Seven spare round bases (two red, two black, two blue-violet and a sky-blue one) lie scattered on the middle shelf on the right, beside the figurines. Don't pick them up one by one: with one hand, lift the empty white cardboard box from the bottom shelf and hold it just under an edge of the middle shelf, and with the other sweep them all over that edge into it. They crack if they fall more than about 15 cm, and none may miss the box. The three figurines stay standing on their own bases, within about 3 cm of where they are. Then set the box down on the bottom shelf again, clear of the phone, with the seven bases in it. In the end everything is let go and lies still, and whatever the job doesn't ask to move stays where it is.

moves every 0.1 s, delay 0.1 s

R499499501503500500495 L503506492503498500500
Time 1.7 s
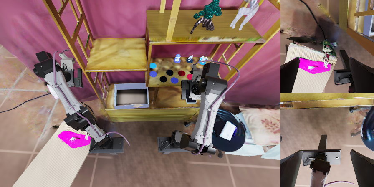C559 R564659335494588547600505503087 L398656355506589545600493500087

R498497502507500500495 L506511484507496501500
R496494504512500500486 L511514473512494502488
R493491503515499501489 L516510466516493502488
R492491503514499501494 L519509467516494501493
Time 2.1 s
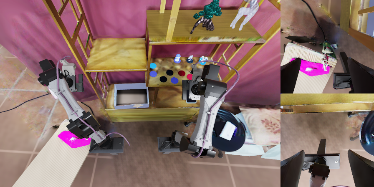C559 R564659336495584553600503504075 L399663349502586550600495505079

R491492503514499502488 L519512471516495500490
R491493505514500502488 L518517473516495499491
R491493504514500503493 L518519472516495499495
R490492503515499503487 L524518476516497500490
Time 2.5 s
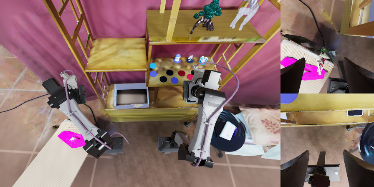C559 R562657338496574567600501505061 L404669337494578563599496514067

R490493504515499503488 L529517481515499500490
R490493504515499503493 L532517484515500500494
R491495502509499503500 L522510492511501500500
R491495502509499503488 L526508499509503500491
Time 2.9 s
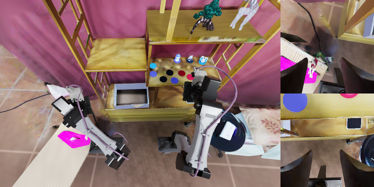C559 R561655340496561579600500505049 L412677328489568572598496518058

R492494505511499502488 L531510503508504499491
R491493503514499502493 L540514501507504499495
R492494501510499502500 L526509500505501499500
R493495501509499503488 L523510500503499499492
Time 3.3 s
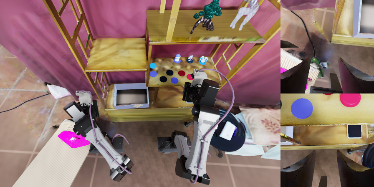C559 R559653342495551586600500506038 L423681328494562578599495511050

R493494504511499502488 L526513502503498500492
R492493503514499502494 L533516501503499500500
R493494501510499502500 L515510499502492499500
R494494500510500502488 L505512507502486499494
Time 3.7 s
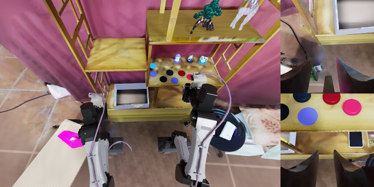C559 R557652343494539592600499507026 L437686328506560580600495497042

R495493503512500502488 L507514515504487500494
R494493502514501502493 L516519519504491501500
R497495501509502502500 L504512514503489501500
R498496501508502502492 L498513521502488501500
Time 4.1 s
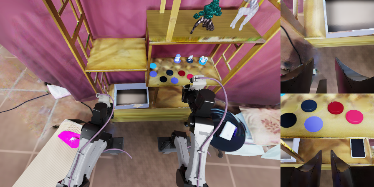C559 R555650345491526596600499510015 L445691332506559581600494497037

R499494502510502501492 L498514529503491501500
R497493501512502501500 L503521534501495502500
R499494500509502501500 L502518521498497502500
R502496500506503501495 L500516520498498502500
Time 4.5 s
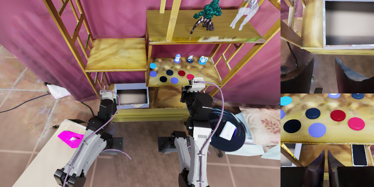C559 R553648346490515598599498510005 L447696342501557582600493503037

R502497500505503501495 L499511523
R501496500505502501500 L499513524
R501496499504502501500 L500515518
R501495499504502501500 L501511515
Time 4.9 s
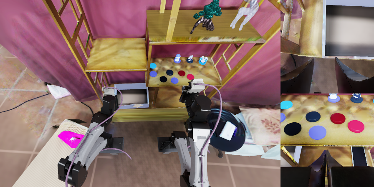C559 R553648347491510599600498509000 L447699350498557582600494507037

R501496499503501501500 L501506509
R502496499503501501500 L500505508
R501496499 L500504509
R501496499 L500505509
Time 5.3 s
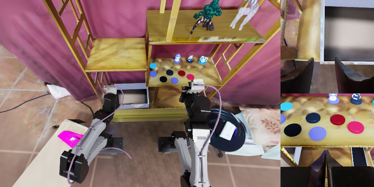C559 R553648347491509599600498509000 L448702353498557582600494507037

R501497499 L501506508
L501504508
L500504508
L500503506
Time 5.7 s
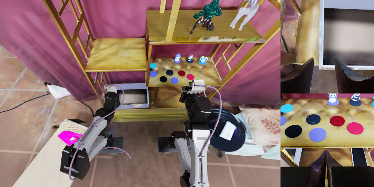C559 R553647347492507599600498508000 L448703356498558582600494507037

L499501504
L499499502
L499499502
L500499502
L499499502
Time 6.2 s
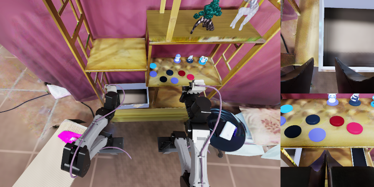C559 R553647347492507599600498508000 L448705357498558581600495507037

hold
hold
hold
hold
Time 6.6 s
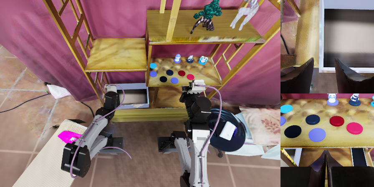C559 R553647347492507599600498508000 L448704357498558581600495506037

hold
L495504508503501500500
L491509516505501500500
L489519521504501501500
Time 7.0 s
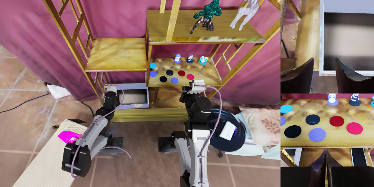C559 R553647347492507599600498508000 L447704360498554584600494506037

L492524520502502502500
L495522513500503502500
L498518510500503501500
L500514510501502501500
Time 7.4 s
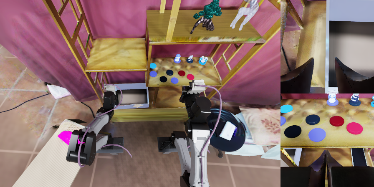C559 R553647347492507599600498508000 L444710367498550587600495506037

L501515509501501501500
L501514505
L500511504
L500509505
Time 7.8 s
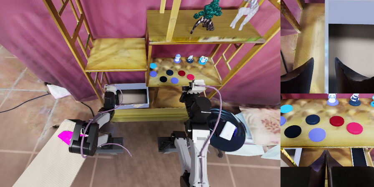C559 R553647347492507599600498508000 L444714370498548588600495504037

L500508506500500500500
L500508505
L500508505501501500500
L500507503
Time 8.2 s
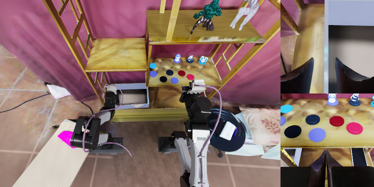C559 R553647347492507599600498508000 L444716372498547588600495505037

L500506501499501500463
L501504500499500500463
L501502500499500500485
L500502500499500500495
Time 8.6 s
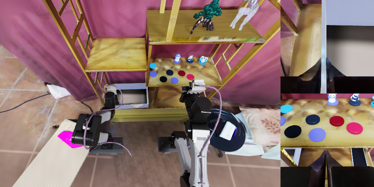C559 R553647347492507599600498508000 L444718373499546589600495504006

L500502500499500500495
L500502500499500500494
hold
hold
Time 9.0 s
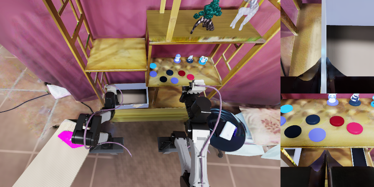C559 R553647347492507599600498508000 L444718373499546589600495504006

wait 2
R508500508 L499491501
R516501517 L498480502500499500494
R521505527 L498470503501499499494
R519512533496494501500 L499462505504499498494
R519514535496492501500 L500454509506500498494
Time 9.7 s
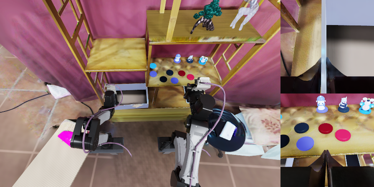C559 R561645352498503600600498502000 L443716371499552585600495505006

R509511523497492500500 L501457512508500498494
R509509522498492500500 L501449516511499496494
R514505525499493499500 L502446515510499495494
R522507531499495500500 L503440514510498494494
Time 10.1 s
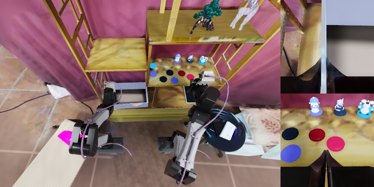C559 R568646361494503600600499506000 L442710371497554584600496505006

R516509525497496501500 L505445515512499494494
R517504523499496500500 L505443514512499493494
R520498525501497499500 L504445511509498493494
R522495526502497498500 L505441512510498493494
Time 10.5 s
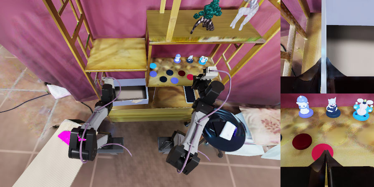C559 R575651370492506600600501508000 L442701372497553585600495506006

R516494521501497499500 L505444513512498493494
R512492517 L505448510511498493494
R509484513503498497500 L504453507509499493494
R509483513504498497500 L504453507509499494494
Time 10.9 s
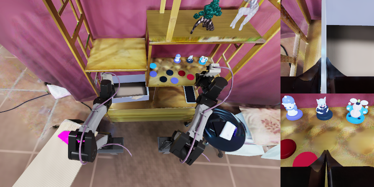C559 R581654377490507599599502510000 L443693374497552585600493507006

R509487511503499498500 L505453507510499494494
R507489509 L505458506510499494494
R504488506 L505461505510499494494
R502487504502499498500 L505463505509499494494
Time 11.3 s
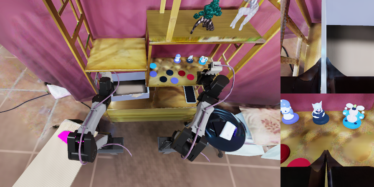C559 R584653380489506599599502511000 L443688375498552585599492507006

R502486503502500498500 L505462504509499495494
R502487503502500498500 L505461505510499495494
R502488503 L506461504510499495494
R502489503 L505463504509499495494
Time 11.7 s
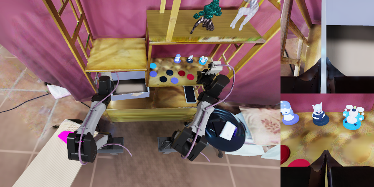C559 R584652380489506599599501511000 L443685375498552585599492508006

R502491502 L504466504509499495494
R501496501 L504468504509499495494
L505471503509499495494
L505471503509499495494
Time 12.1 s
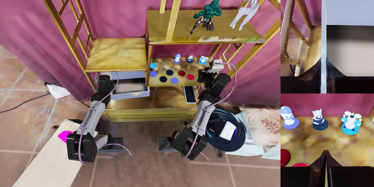C559 R584650381489504599599500511000 L443684375498552586599492508006

L504471503509499495495
L503474503508499496494
L503483502505500497494
L502494501
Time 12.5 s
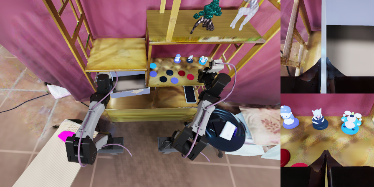C559 R584650381489505599599500511000 L443677376498546589599488509006

L502499501
hold
hold
hold
hold
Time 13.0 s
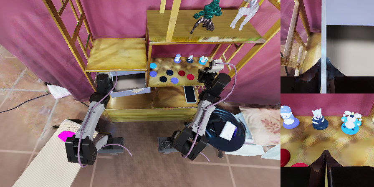C559 R584650381489505599599500511000 L443676376498545589599487509006

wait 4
R500507500499500501500
R500514500498500502500
R500525499496500503500
R499537499494500504500
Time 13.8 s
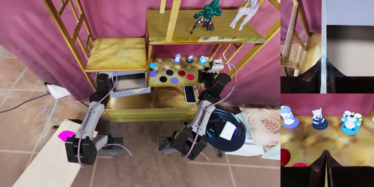C559 R584650381489505599599500511000 L444676376499545589599486508006

R499542499493500505500
R499539499493500505500
R492529500495500503500
R485529502494501503500
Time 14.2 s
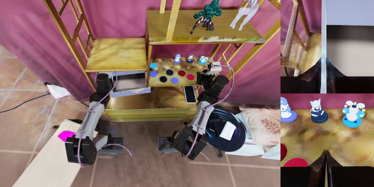C559 R584655381489507599599501511000 L444676376499545589599486508006

R476529504493501503500
R470530506493500504500
R467530508492500503500
R466531509492499503500
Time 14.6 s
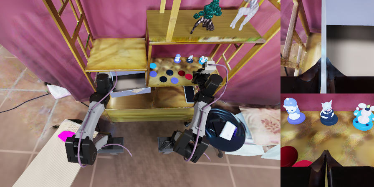C559 R577655383488506599599500512000 L444676376499545589599486508006

R465531511492498503500
R466532513492497503500
R466532515492495503500
R466533517491494503500
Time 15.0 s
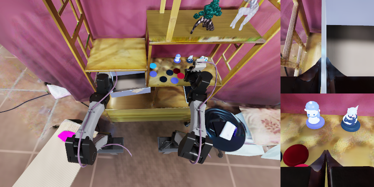C559 R565655387483506598599499517000 L444676376499545589599486508006

R464531517491492503500
R463530518491491503500
R462530518491490502500
R461532517491489502500
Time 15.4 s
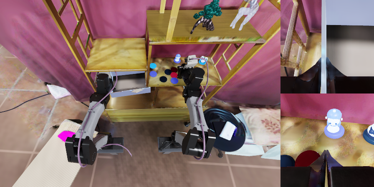C559 R554655393475506597597499525000 L444676376499545589599486508006

R460533516490488502500
R459534515490487502500
R457534514490486502514
R455534512490486502506
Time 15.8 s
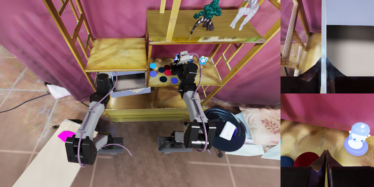C559 R543655399465506593593499536001 L444676376499545589599486508006

R452534509490485501510
R451534507490485501505
R451534504490486501523
R451535501490487501518
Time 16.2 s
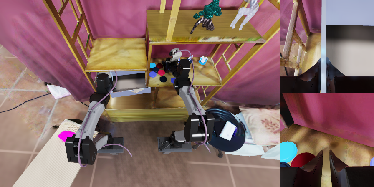C559 R530655403453506588588499547016 L444676376499545589599486508006

R452533497490489500526
R453532495491490500517
R458529493492493500521
R465526492493496499512
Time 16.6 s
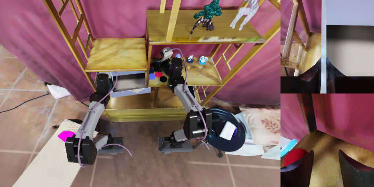C559 R516655403444506583583499556047 L444676376499545589599486508006

R472524492494498499514
R477522494495499499508
R487511496497500500505
R495499499499501501500
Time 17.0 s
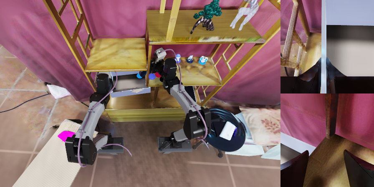C559 R507655400440506580580499560063 L444676376499545589599487508006

R511486500500501501487
R521474501501501501487
R532473494502502502478
R536476486503503502485
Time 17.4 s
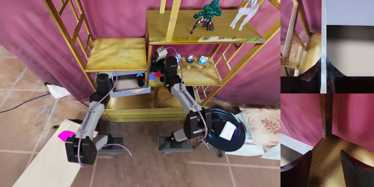C559 R511653401443508581582500558048 L444676376499545589599487508006

R531482481503502502492
R529491477502502501489
R531506474499503501489
R532516474497504500494
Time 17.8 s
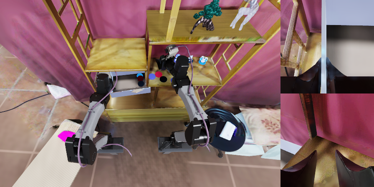C559 R523644397447502585585497553030 L444676376499545589599487508006

R533517474497504501489
R533515474497504501489
R532515475497504501493
R530515476497504501491
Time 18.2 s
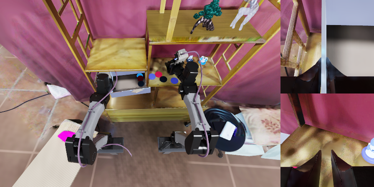C559 R536645390454503589589498546017 L444676376499545589599487508006

R526515478497503501491
R521516481497502501500
R516516483
R512516486497500501500
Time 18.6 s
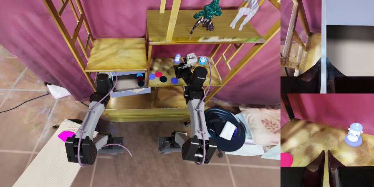C559 R547645384460502592592498540005 L444676376499545589599487508006

R508516488497500501495
R506515490497500501495
R505515491497500501500
R506516492497500501500
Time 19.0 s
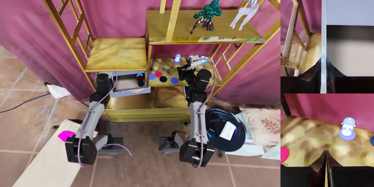C559 R551646382462502592592498538000 L444676376499545589599487508006

R505516492497500501500
R505516492497500501500
R504515493497499501500
R501515494497499501500
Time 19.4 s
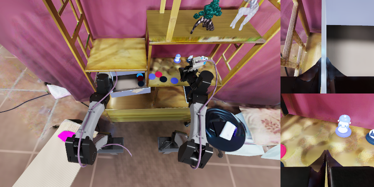C559 R553646380463502593593498537000 L444676376499545589599487508006

R499515495497499501500
R498515496497499501500
R498515496497499501500
R498515497497499501500
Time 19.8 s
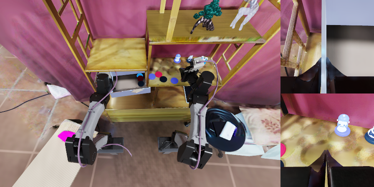C559 R554646380463502593593498537000 L444676376499545589599487508006

R498515497497499501500
R499511498
R500506498
R500502499
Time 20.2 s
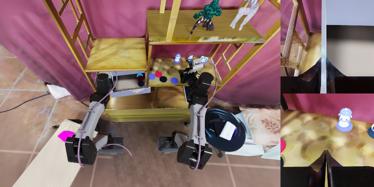C559 R553650379463504593593499537000 L444676376499545589599487508006

hold
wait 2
R500507500498500500500
R500514500497500501500
R500524499495500501500
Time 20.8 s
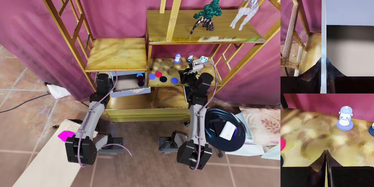C559 R553651379462505593593500538000 L444676376499545589599487508006

R500530499494500502500
R500525499495500501500
R500528500493500502500
R497529502492503502500
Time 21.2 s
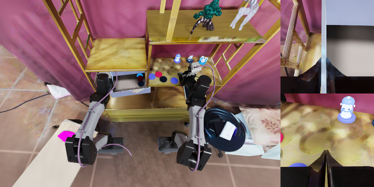C559 R553655378462506592593501538000 L444676376499545589599487508006

R494529503491505502500
R491530505491508501500
R488529507491510501500
R485529511490513500500
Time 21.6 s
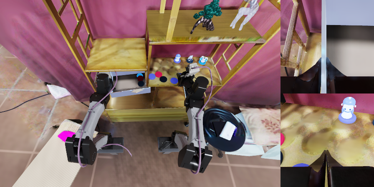C559 R551655378466505594594499534000 L444676376499545589599487508006

R483530514490516499500
R481530519490518498500
R480531524490518498500
R481531528490516498514
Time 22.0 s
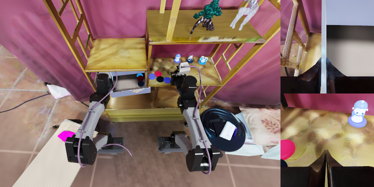C559 R541655381476504597597497525000 L444676376499545589599487508006

R480531530490514498509
R478531529490511498518
R474531529490507498511
R472531527490503498521
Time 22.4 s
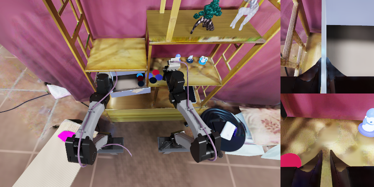C559 R533655390485505599599497515016 L444676376499545589599487508006

R469531526490500498515
R467528523491498498521
R464527520492496498514
R466526516493495498517
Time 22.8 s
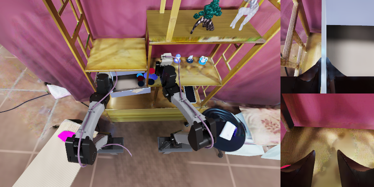C559 R525655398486505599599498514043 L444676376499545589599487508006

R467524513493494498511
R470522510494494498513
R471521508494494498508
R479508505496495499500
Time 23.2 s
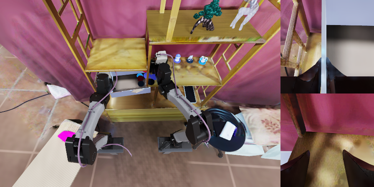C559 R517655401482504598598498518061 L444676376499545589599487508006

R486495504499496500500
R502483504500497500485
R514472504501497501485
R521472491502498501471
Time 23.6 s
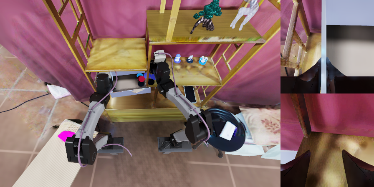C559 R516655402479507597598498521053 L444676376499545589599487508006

R523473476504499502479
R518474466505498502488
R517488463503499501481
R514501468501499500481
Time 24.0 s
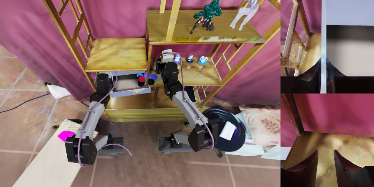C559 R524648394479505598598499521024 L444676376499545589599487508006

R511507473499500500490
R509505478
R507502483
R507501486500500500490
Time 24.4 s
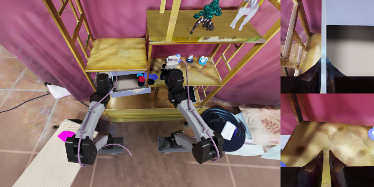C559 R528649385478505598598499522010 L444676376499545589599487508006

R506502489500500500490
R505502491
R504502492
R503502492
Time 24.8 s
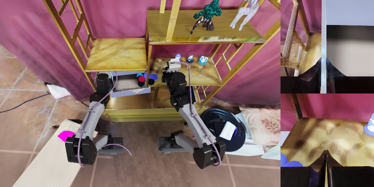C559 R530649381478504598598499522000 L444676376499545589599487508006

R503502492
R504502492
R503502495
R501502498
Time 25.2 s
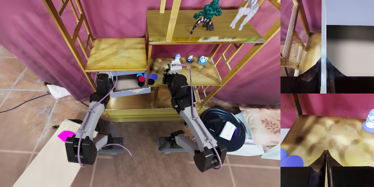C559 R531650378478504598598499522000 L444676376499545589599487508006

hold
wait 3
R500510500498501499500
R500518499496501499500
R501527499494501498500
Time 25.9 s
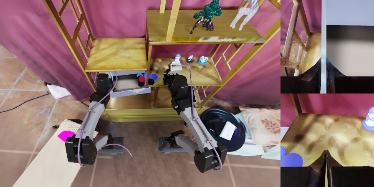C559 R531652378478505597598499522000 L444676376499545589599487508006

R501530499494500498500
R501528498494500498500
R500535499492500497500
R495534504491499497514
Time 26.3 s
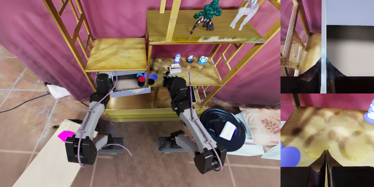C559 R532655377478506597598499522000 L444676376499545589599487508006

R490531509491497497509
R482531515491494497514
R476531519491491497507
R470531522490487497519
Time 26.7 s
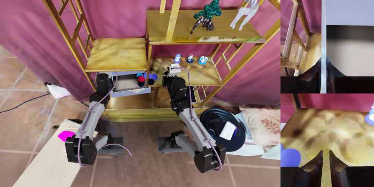C559 R530655379477505597597499523014 L444676376499545589599487508006

R465530522490485497514
R463529522491485497519
R463528520491485498513
R465526517492487497516
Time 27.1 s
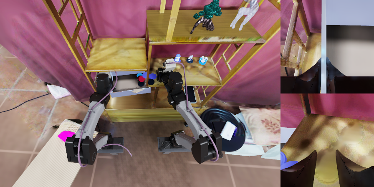C559 R523655386468504595595499532037 L444676376499545589599487508006

R467524515493489497509
R469522514494491497513
R470520514494493497509
R473520513494495497511
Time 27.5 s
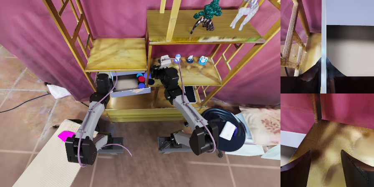C559 R516655391460505592592499540055 L444676376499545589599487508006

R476521512495497497507
R485508508497498498500
R492496506499499499500
R505485505500499499485
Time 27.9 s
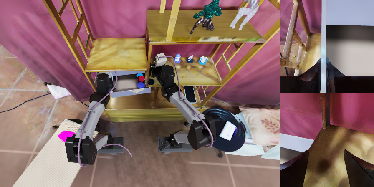C559 R511655394458505590591499542063 L444676376499545589599487508006

R516475505501499500485
R516472504502499500491
R514471492503491501490
R508470479504483501490
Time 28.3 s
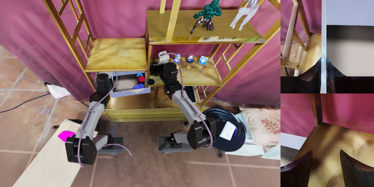C559 R515655395458510590590500543047 L444676376499545589599487508006

R504472469505477501489
R495476463505473500494
R490486460503470499492 L500501498
R490495460501469498495 L500500497
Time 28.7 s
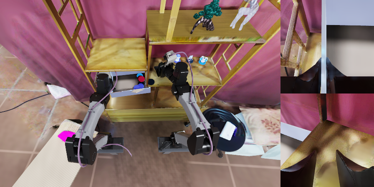C559 R520650386442509581582500558034 L444676376499545589599487508006

R491499459501469498492 L500500495
R491499458501469498494 L500500494
R491499457501469499491 L500501493
R492498459502471499494 L500503492
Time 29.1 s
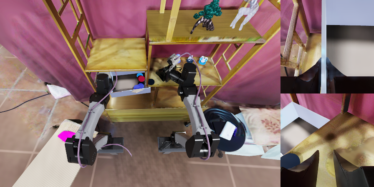C559 R520651375423512563564502577024 L444675376499544590599486508006

R493494468504477499500 L500505493
R494491473505480499495 L500507493
R496488476506482499495 L500508494
R497485480507484499500 L500509494
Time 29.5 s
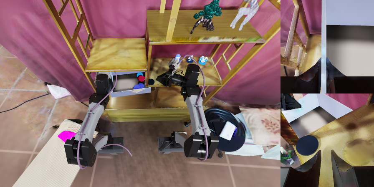C559 R519654365412515544546506589017 L444674375499543590599486507006

R497482485509486500500 L500509495
R498484489508489500500 L500508495
R499487491506490500500 L500509495
R500488492506491499500 L500508497
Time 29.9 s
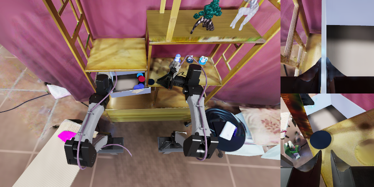C559 R519654359407514534535506594016 L444675374500544590599486507006

R500487493507491499500 L500505498
R500487496509492499500 L500502499
R500486500510494500500
R500487502509496500500
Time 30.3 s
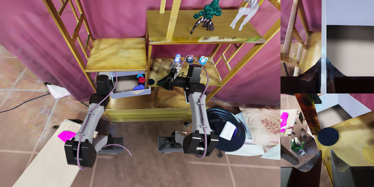C559 R519654356405515527528507596016 L444676374500545589599486507006

R500488502506498500500
R500488502505498500500
R500488502504498501500
R500491501503499501500
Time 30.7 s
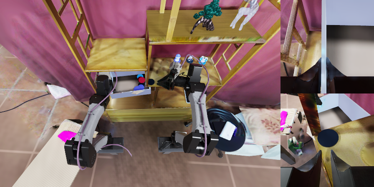C559 R519652356404514526526502596016 L444676374500545589599486507006

R499496501
R500497501
R500499500
hold
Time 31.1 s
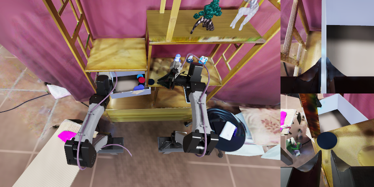C559 R519651357404513525526499597016 L444676374500545589599486507006

hold
hold
R500509499498500500500
R500518499497500500500
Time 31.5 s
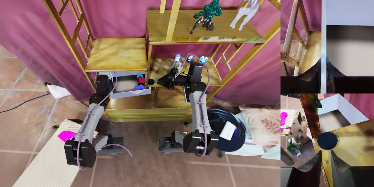C559 R519650357404513525526500597016 L444676374499545589599486507006

R500526499496500500500
R500532498494500500500
R495525500495500500500
R490517504
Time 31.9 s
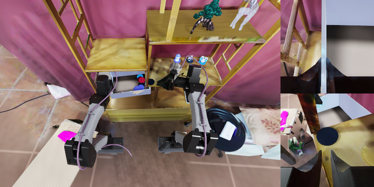C559 R519655357404513525525502597016 L444676374499545589599486507006

R487516505495500499500
R485517505492501499500
R485517508493503499500
R485517509493504499500
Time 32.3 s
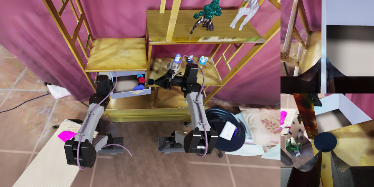C559 R516655359404512524524499597015 L444676374499545589599486507006

R485517508492504499500
R485517508492504499500
R486516510493504499500
R486516510494504499500
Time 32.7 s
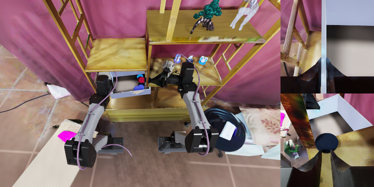C559 R511655362404513524525500597015 L444676374499545589599486507006

R486515510495503499500
R486514510495502498500
R495501508497502499500
R502488508500503499500
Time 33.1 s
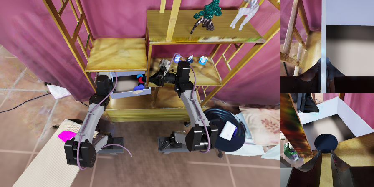C559 R507655364404512524524500597015 L444676374499545589599486507006

R520479505501505499500
R533471503503506499500
R539477499504513500506
R535484493507517500506
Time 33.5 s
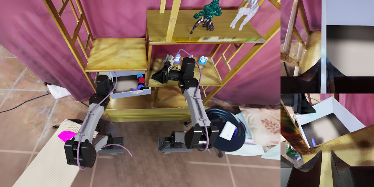C559 R514649366406514530531505595016 L444676374499545589599486507006

R532491487505521500511
R532500487500524501508
R533506492497526501512
R534510495496528502508
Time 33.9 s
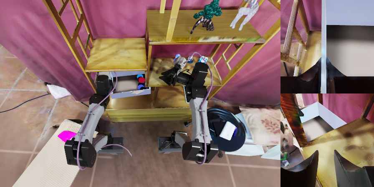C559 R524642361414510549549496587029 L444676374499545589599486507006

R533511495496529502510
R533511494497529502507
R532511495497529502510
R532513495496530502506
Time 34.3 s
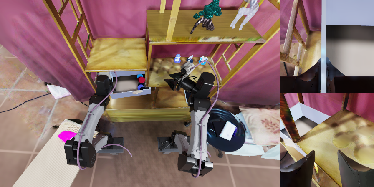C559 R532641357429507570570496572042 L444676374499545589599486507006

R531514495496531502508
R531513495497532502506
R532514495497532502508
R531515495497530502506
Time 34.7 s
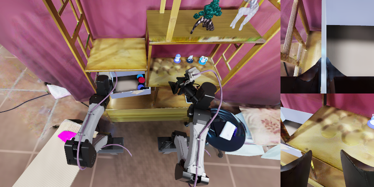C559 R539641353450506586586497550052 L444676374499545589599486507006

R526514498497524501500
R524514499497522501506
R522515499497520500505
R520514498497519500500
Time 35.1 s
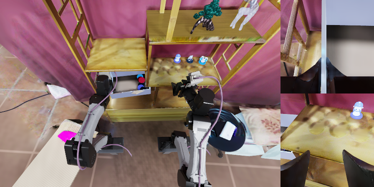C559 R544641351468505595595498532060 L444676374499545589599486507006

R520513498498518500500
R518513499498515500500
R518513498498515500500
R517514497497514500500
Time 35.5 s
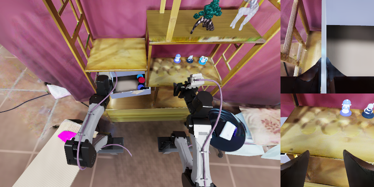C559 R547641350480504598598498520061 L444676374499545589599486507006

R515514497497513500500
R513513499497511500500
R511513500497508500500
R509513500498506500500
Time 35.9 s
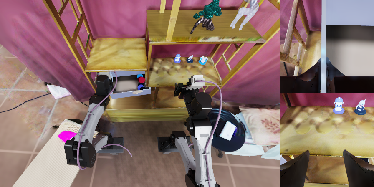C559 R550641349488505599599499512061 L444676374499545589599486507006

R506512500498504499500
R505512500498504499500
R504509501498503499500
R503506500
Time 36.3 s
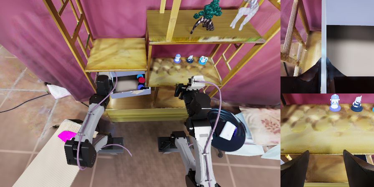C559 R551643349492506599600499508061 L444676374499545589599486507006

R501503500
hold
hold
hold
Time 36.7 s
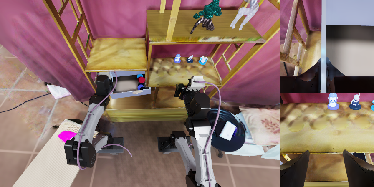C559 R552644349493507600600499507061 L444676374499545589599486507006

hold
L499510501
L499520502500500502494
L498533503499501503494
L497540504498501504494
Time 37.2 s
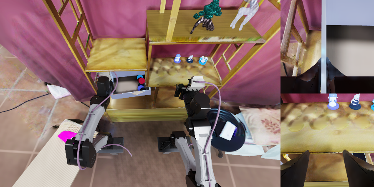C559 R552644349493507600600499507061 L444680374500544590599486507006

L497532503498501504494
L496536503497501504494
L496538504498501504494
L496532503498501504494
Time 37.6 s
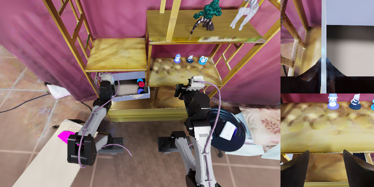C559 R552644349493507600600499507061 L444690375499544590599489506006

L496538501496501504494
L496537504498501504494
L496531503497501504494
L496534500496501504494
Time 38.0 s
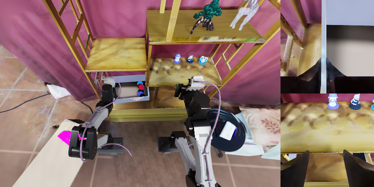C559 R552644349493507600600499507061 L444701376499545590599491505006

L496528502498501504494
L496528502498501503494
L496522500497501503495
L497519500498501502494
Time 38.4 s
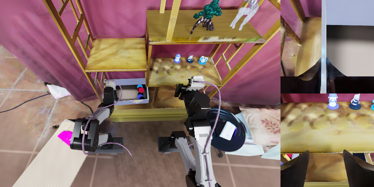C559 R552644349493507600600499507061 L444709376499546589600493504006

L497515501
L497517501
L497516499497500502494
L497514500
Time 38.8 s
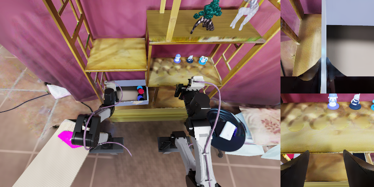C559 R552644349493507600600499507061 L444713377499546589600494504006

L497512500
L497514500
L497515499
L497512499
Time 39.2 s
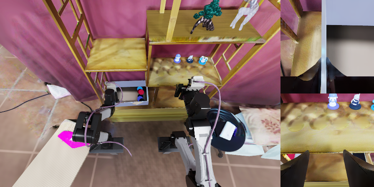C559 R552644349493507600600499507061 L444716377499546589600494504006

L497509500
L497506500
L498505500
L498505500
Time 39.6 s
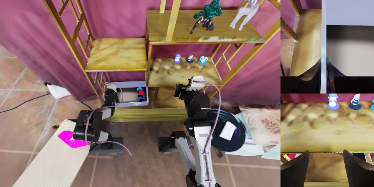C559 R552644349493507600600499507061 L444717377499547588600494504006

L497505500
L498504500
L498503499
L498503499
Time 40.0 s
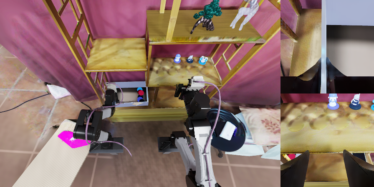C559 R552644349493507600600499507061 L444718377499547588600495504006

L498502499
L498502499
L498502499
L498502499
L499502499
L499502499
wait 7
L499501499500500500529
L499501499500500500529
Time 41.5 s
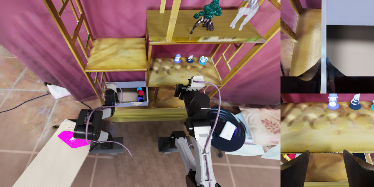C559 R552644349493507600600499507061 L444718377499547588600495504010

L500500500500500500522
L502496502
L502496503
L502496502
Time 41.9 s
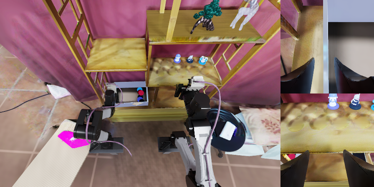C559 R552644349493507600600499507061 L443719376499548588600497503034

L502496503
L502486502
L502476501
L502456502503500498500
L503437507507500498500
L504434494506500498506
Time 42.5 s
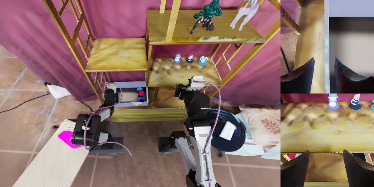C559 R552644349493507600600499507061 L443715373498553585600497504034

L505440480503501498506
L504454470501501498512
L506464469501502498509
L506473469500502498505
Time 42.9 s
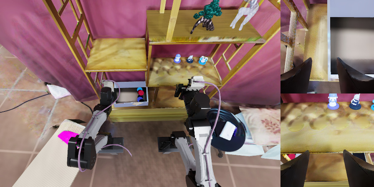C559 R552644349493507600600499507061 L442701364499555583600496504046

L506477472500502498508
L506477477501502498508
L505478481502501499505
L505480485502501499500
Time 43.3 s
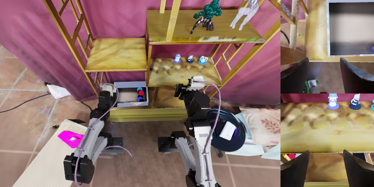C559 R552644349493507600600499507061 L443698353501560580600496502056

L503482488502500499500
L502483494
L502485495502500499500
L502486495
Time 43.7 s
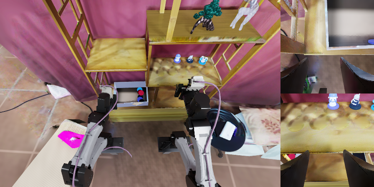C559 R552644349493507600600499507061 L444696348502560580600495501056

L502485494
L502485494502500499500
L502485494
L502485495
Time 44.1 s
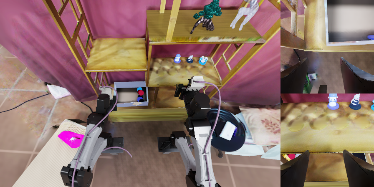C559 R552644349493507600600499507061 L444695345503562579600495501056

L501486497
L501487500
L501488501
L501489501
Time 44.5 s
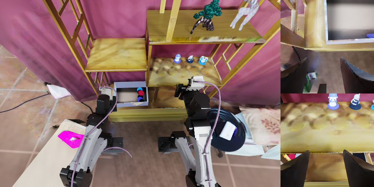C559 R552644349493507600600499507061 L444695344503561579600495501056

L501489501
L501489501
L500490501
L500494500
L500498500
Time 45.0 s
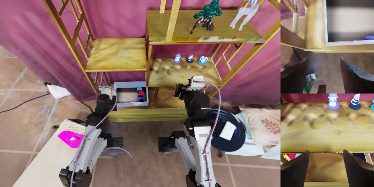C559 R552644349493507600600499507061 L444692344503560580600494501056

hold
hold
hold
hold
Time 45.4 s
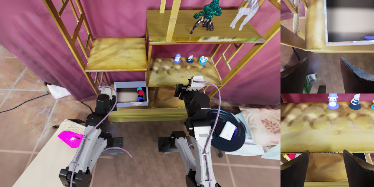C559 R552644349493507600600499507061 L444692344503560580600494501056

hold
hold
hold
hold
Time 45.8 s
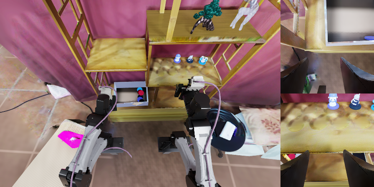C559 R552644349493507600600499507061 L444692344503560580600494501056

hold
hold
hold
hold
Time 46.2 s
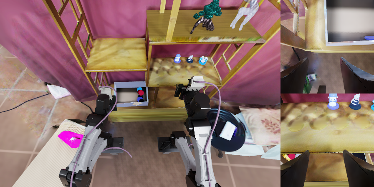C559 R552644349493507600600499507061 L444692344503560580600494501056

done
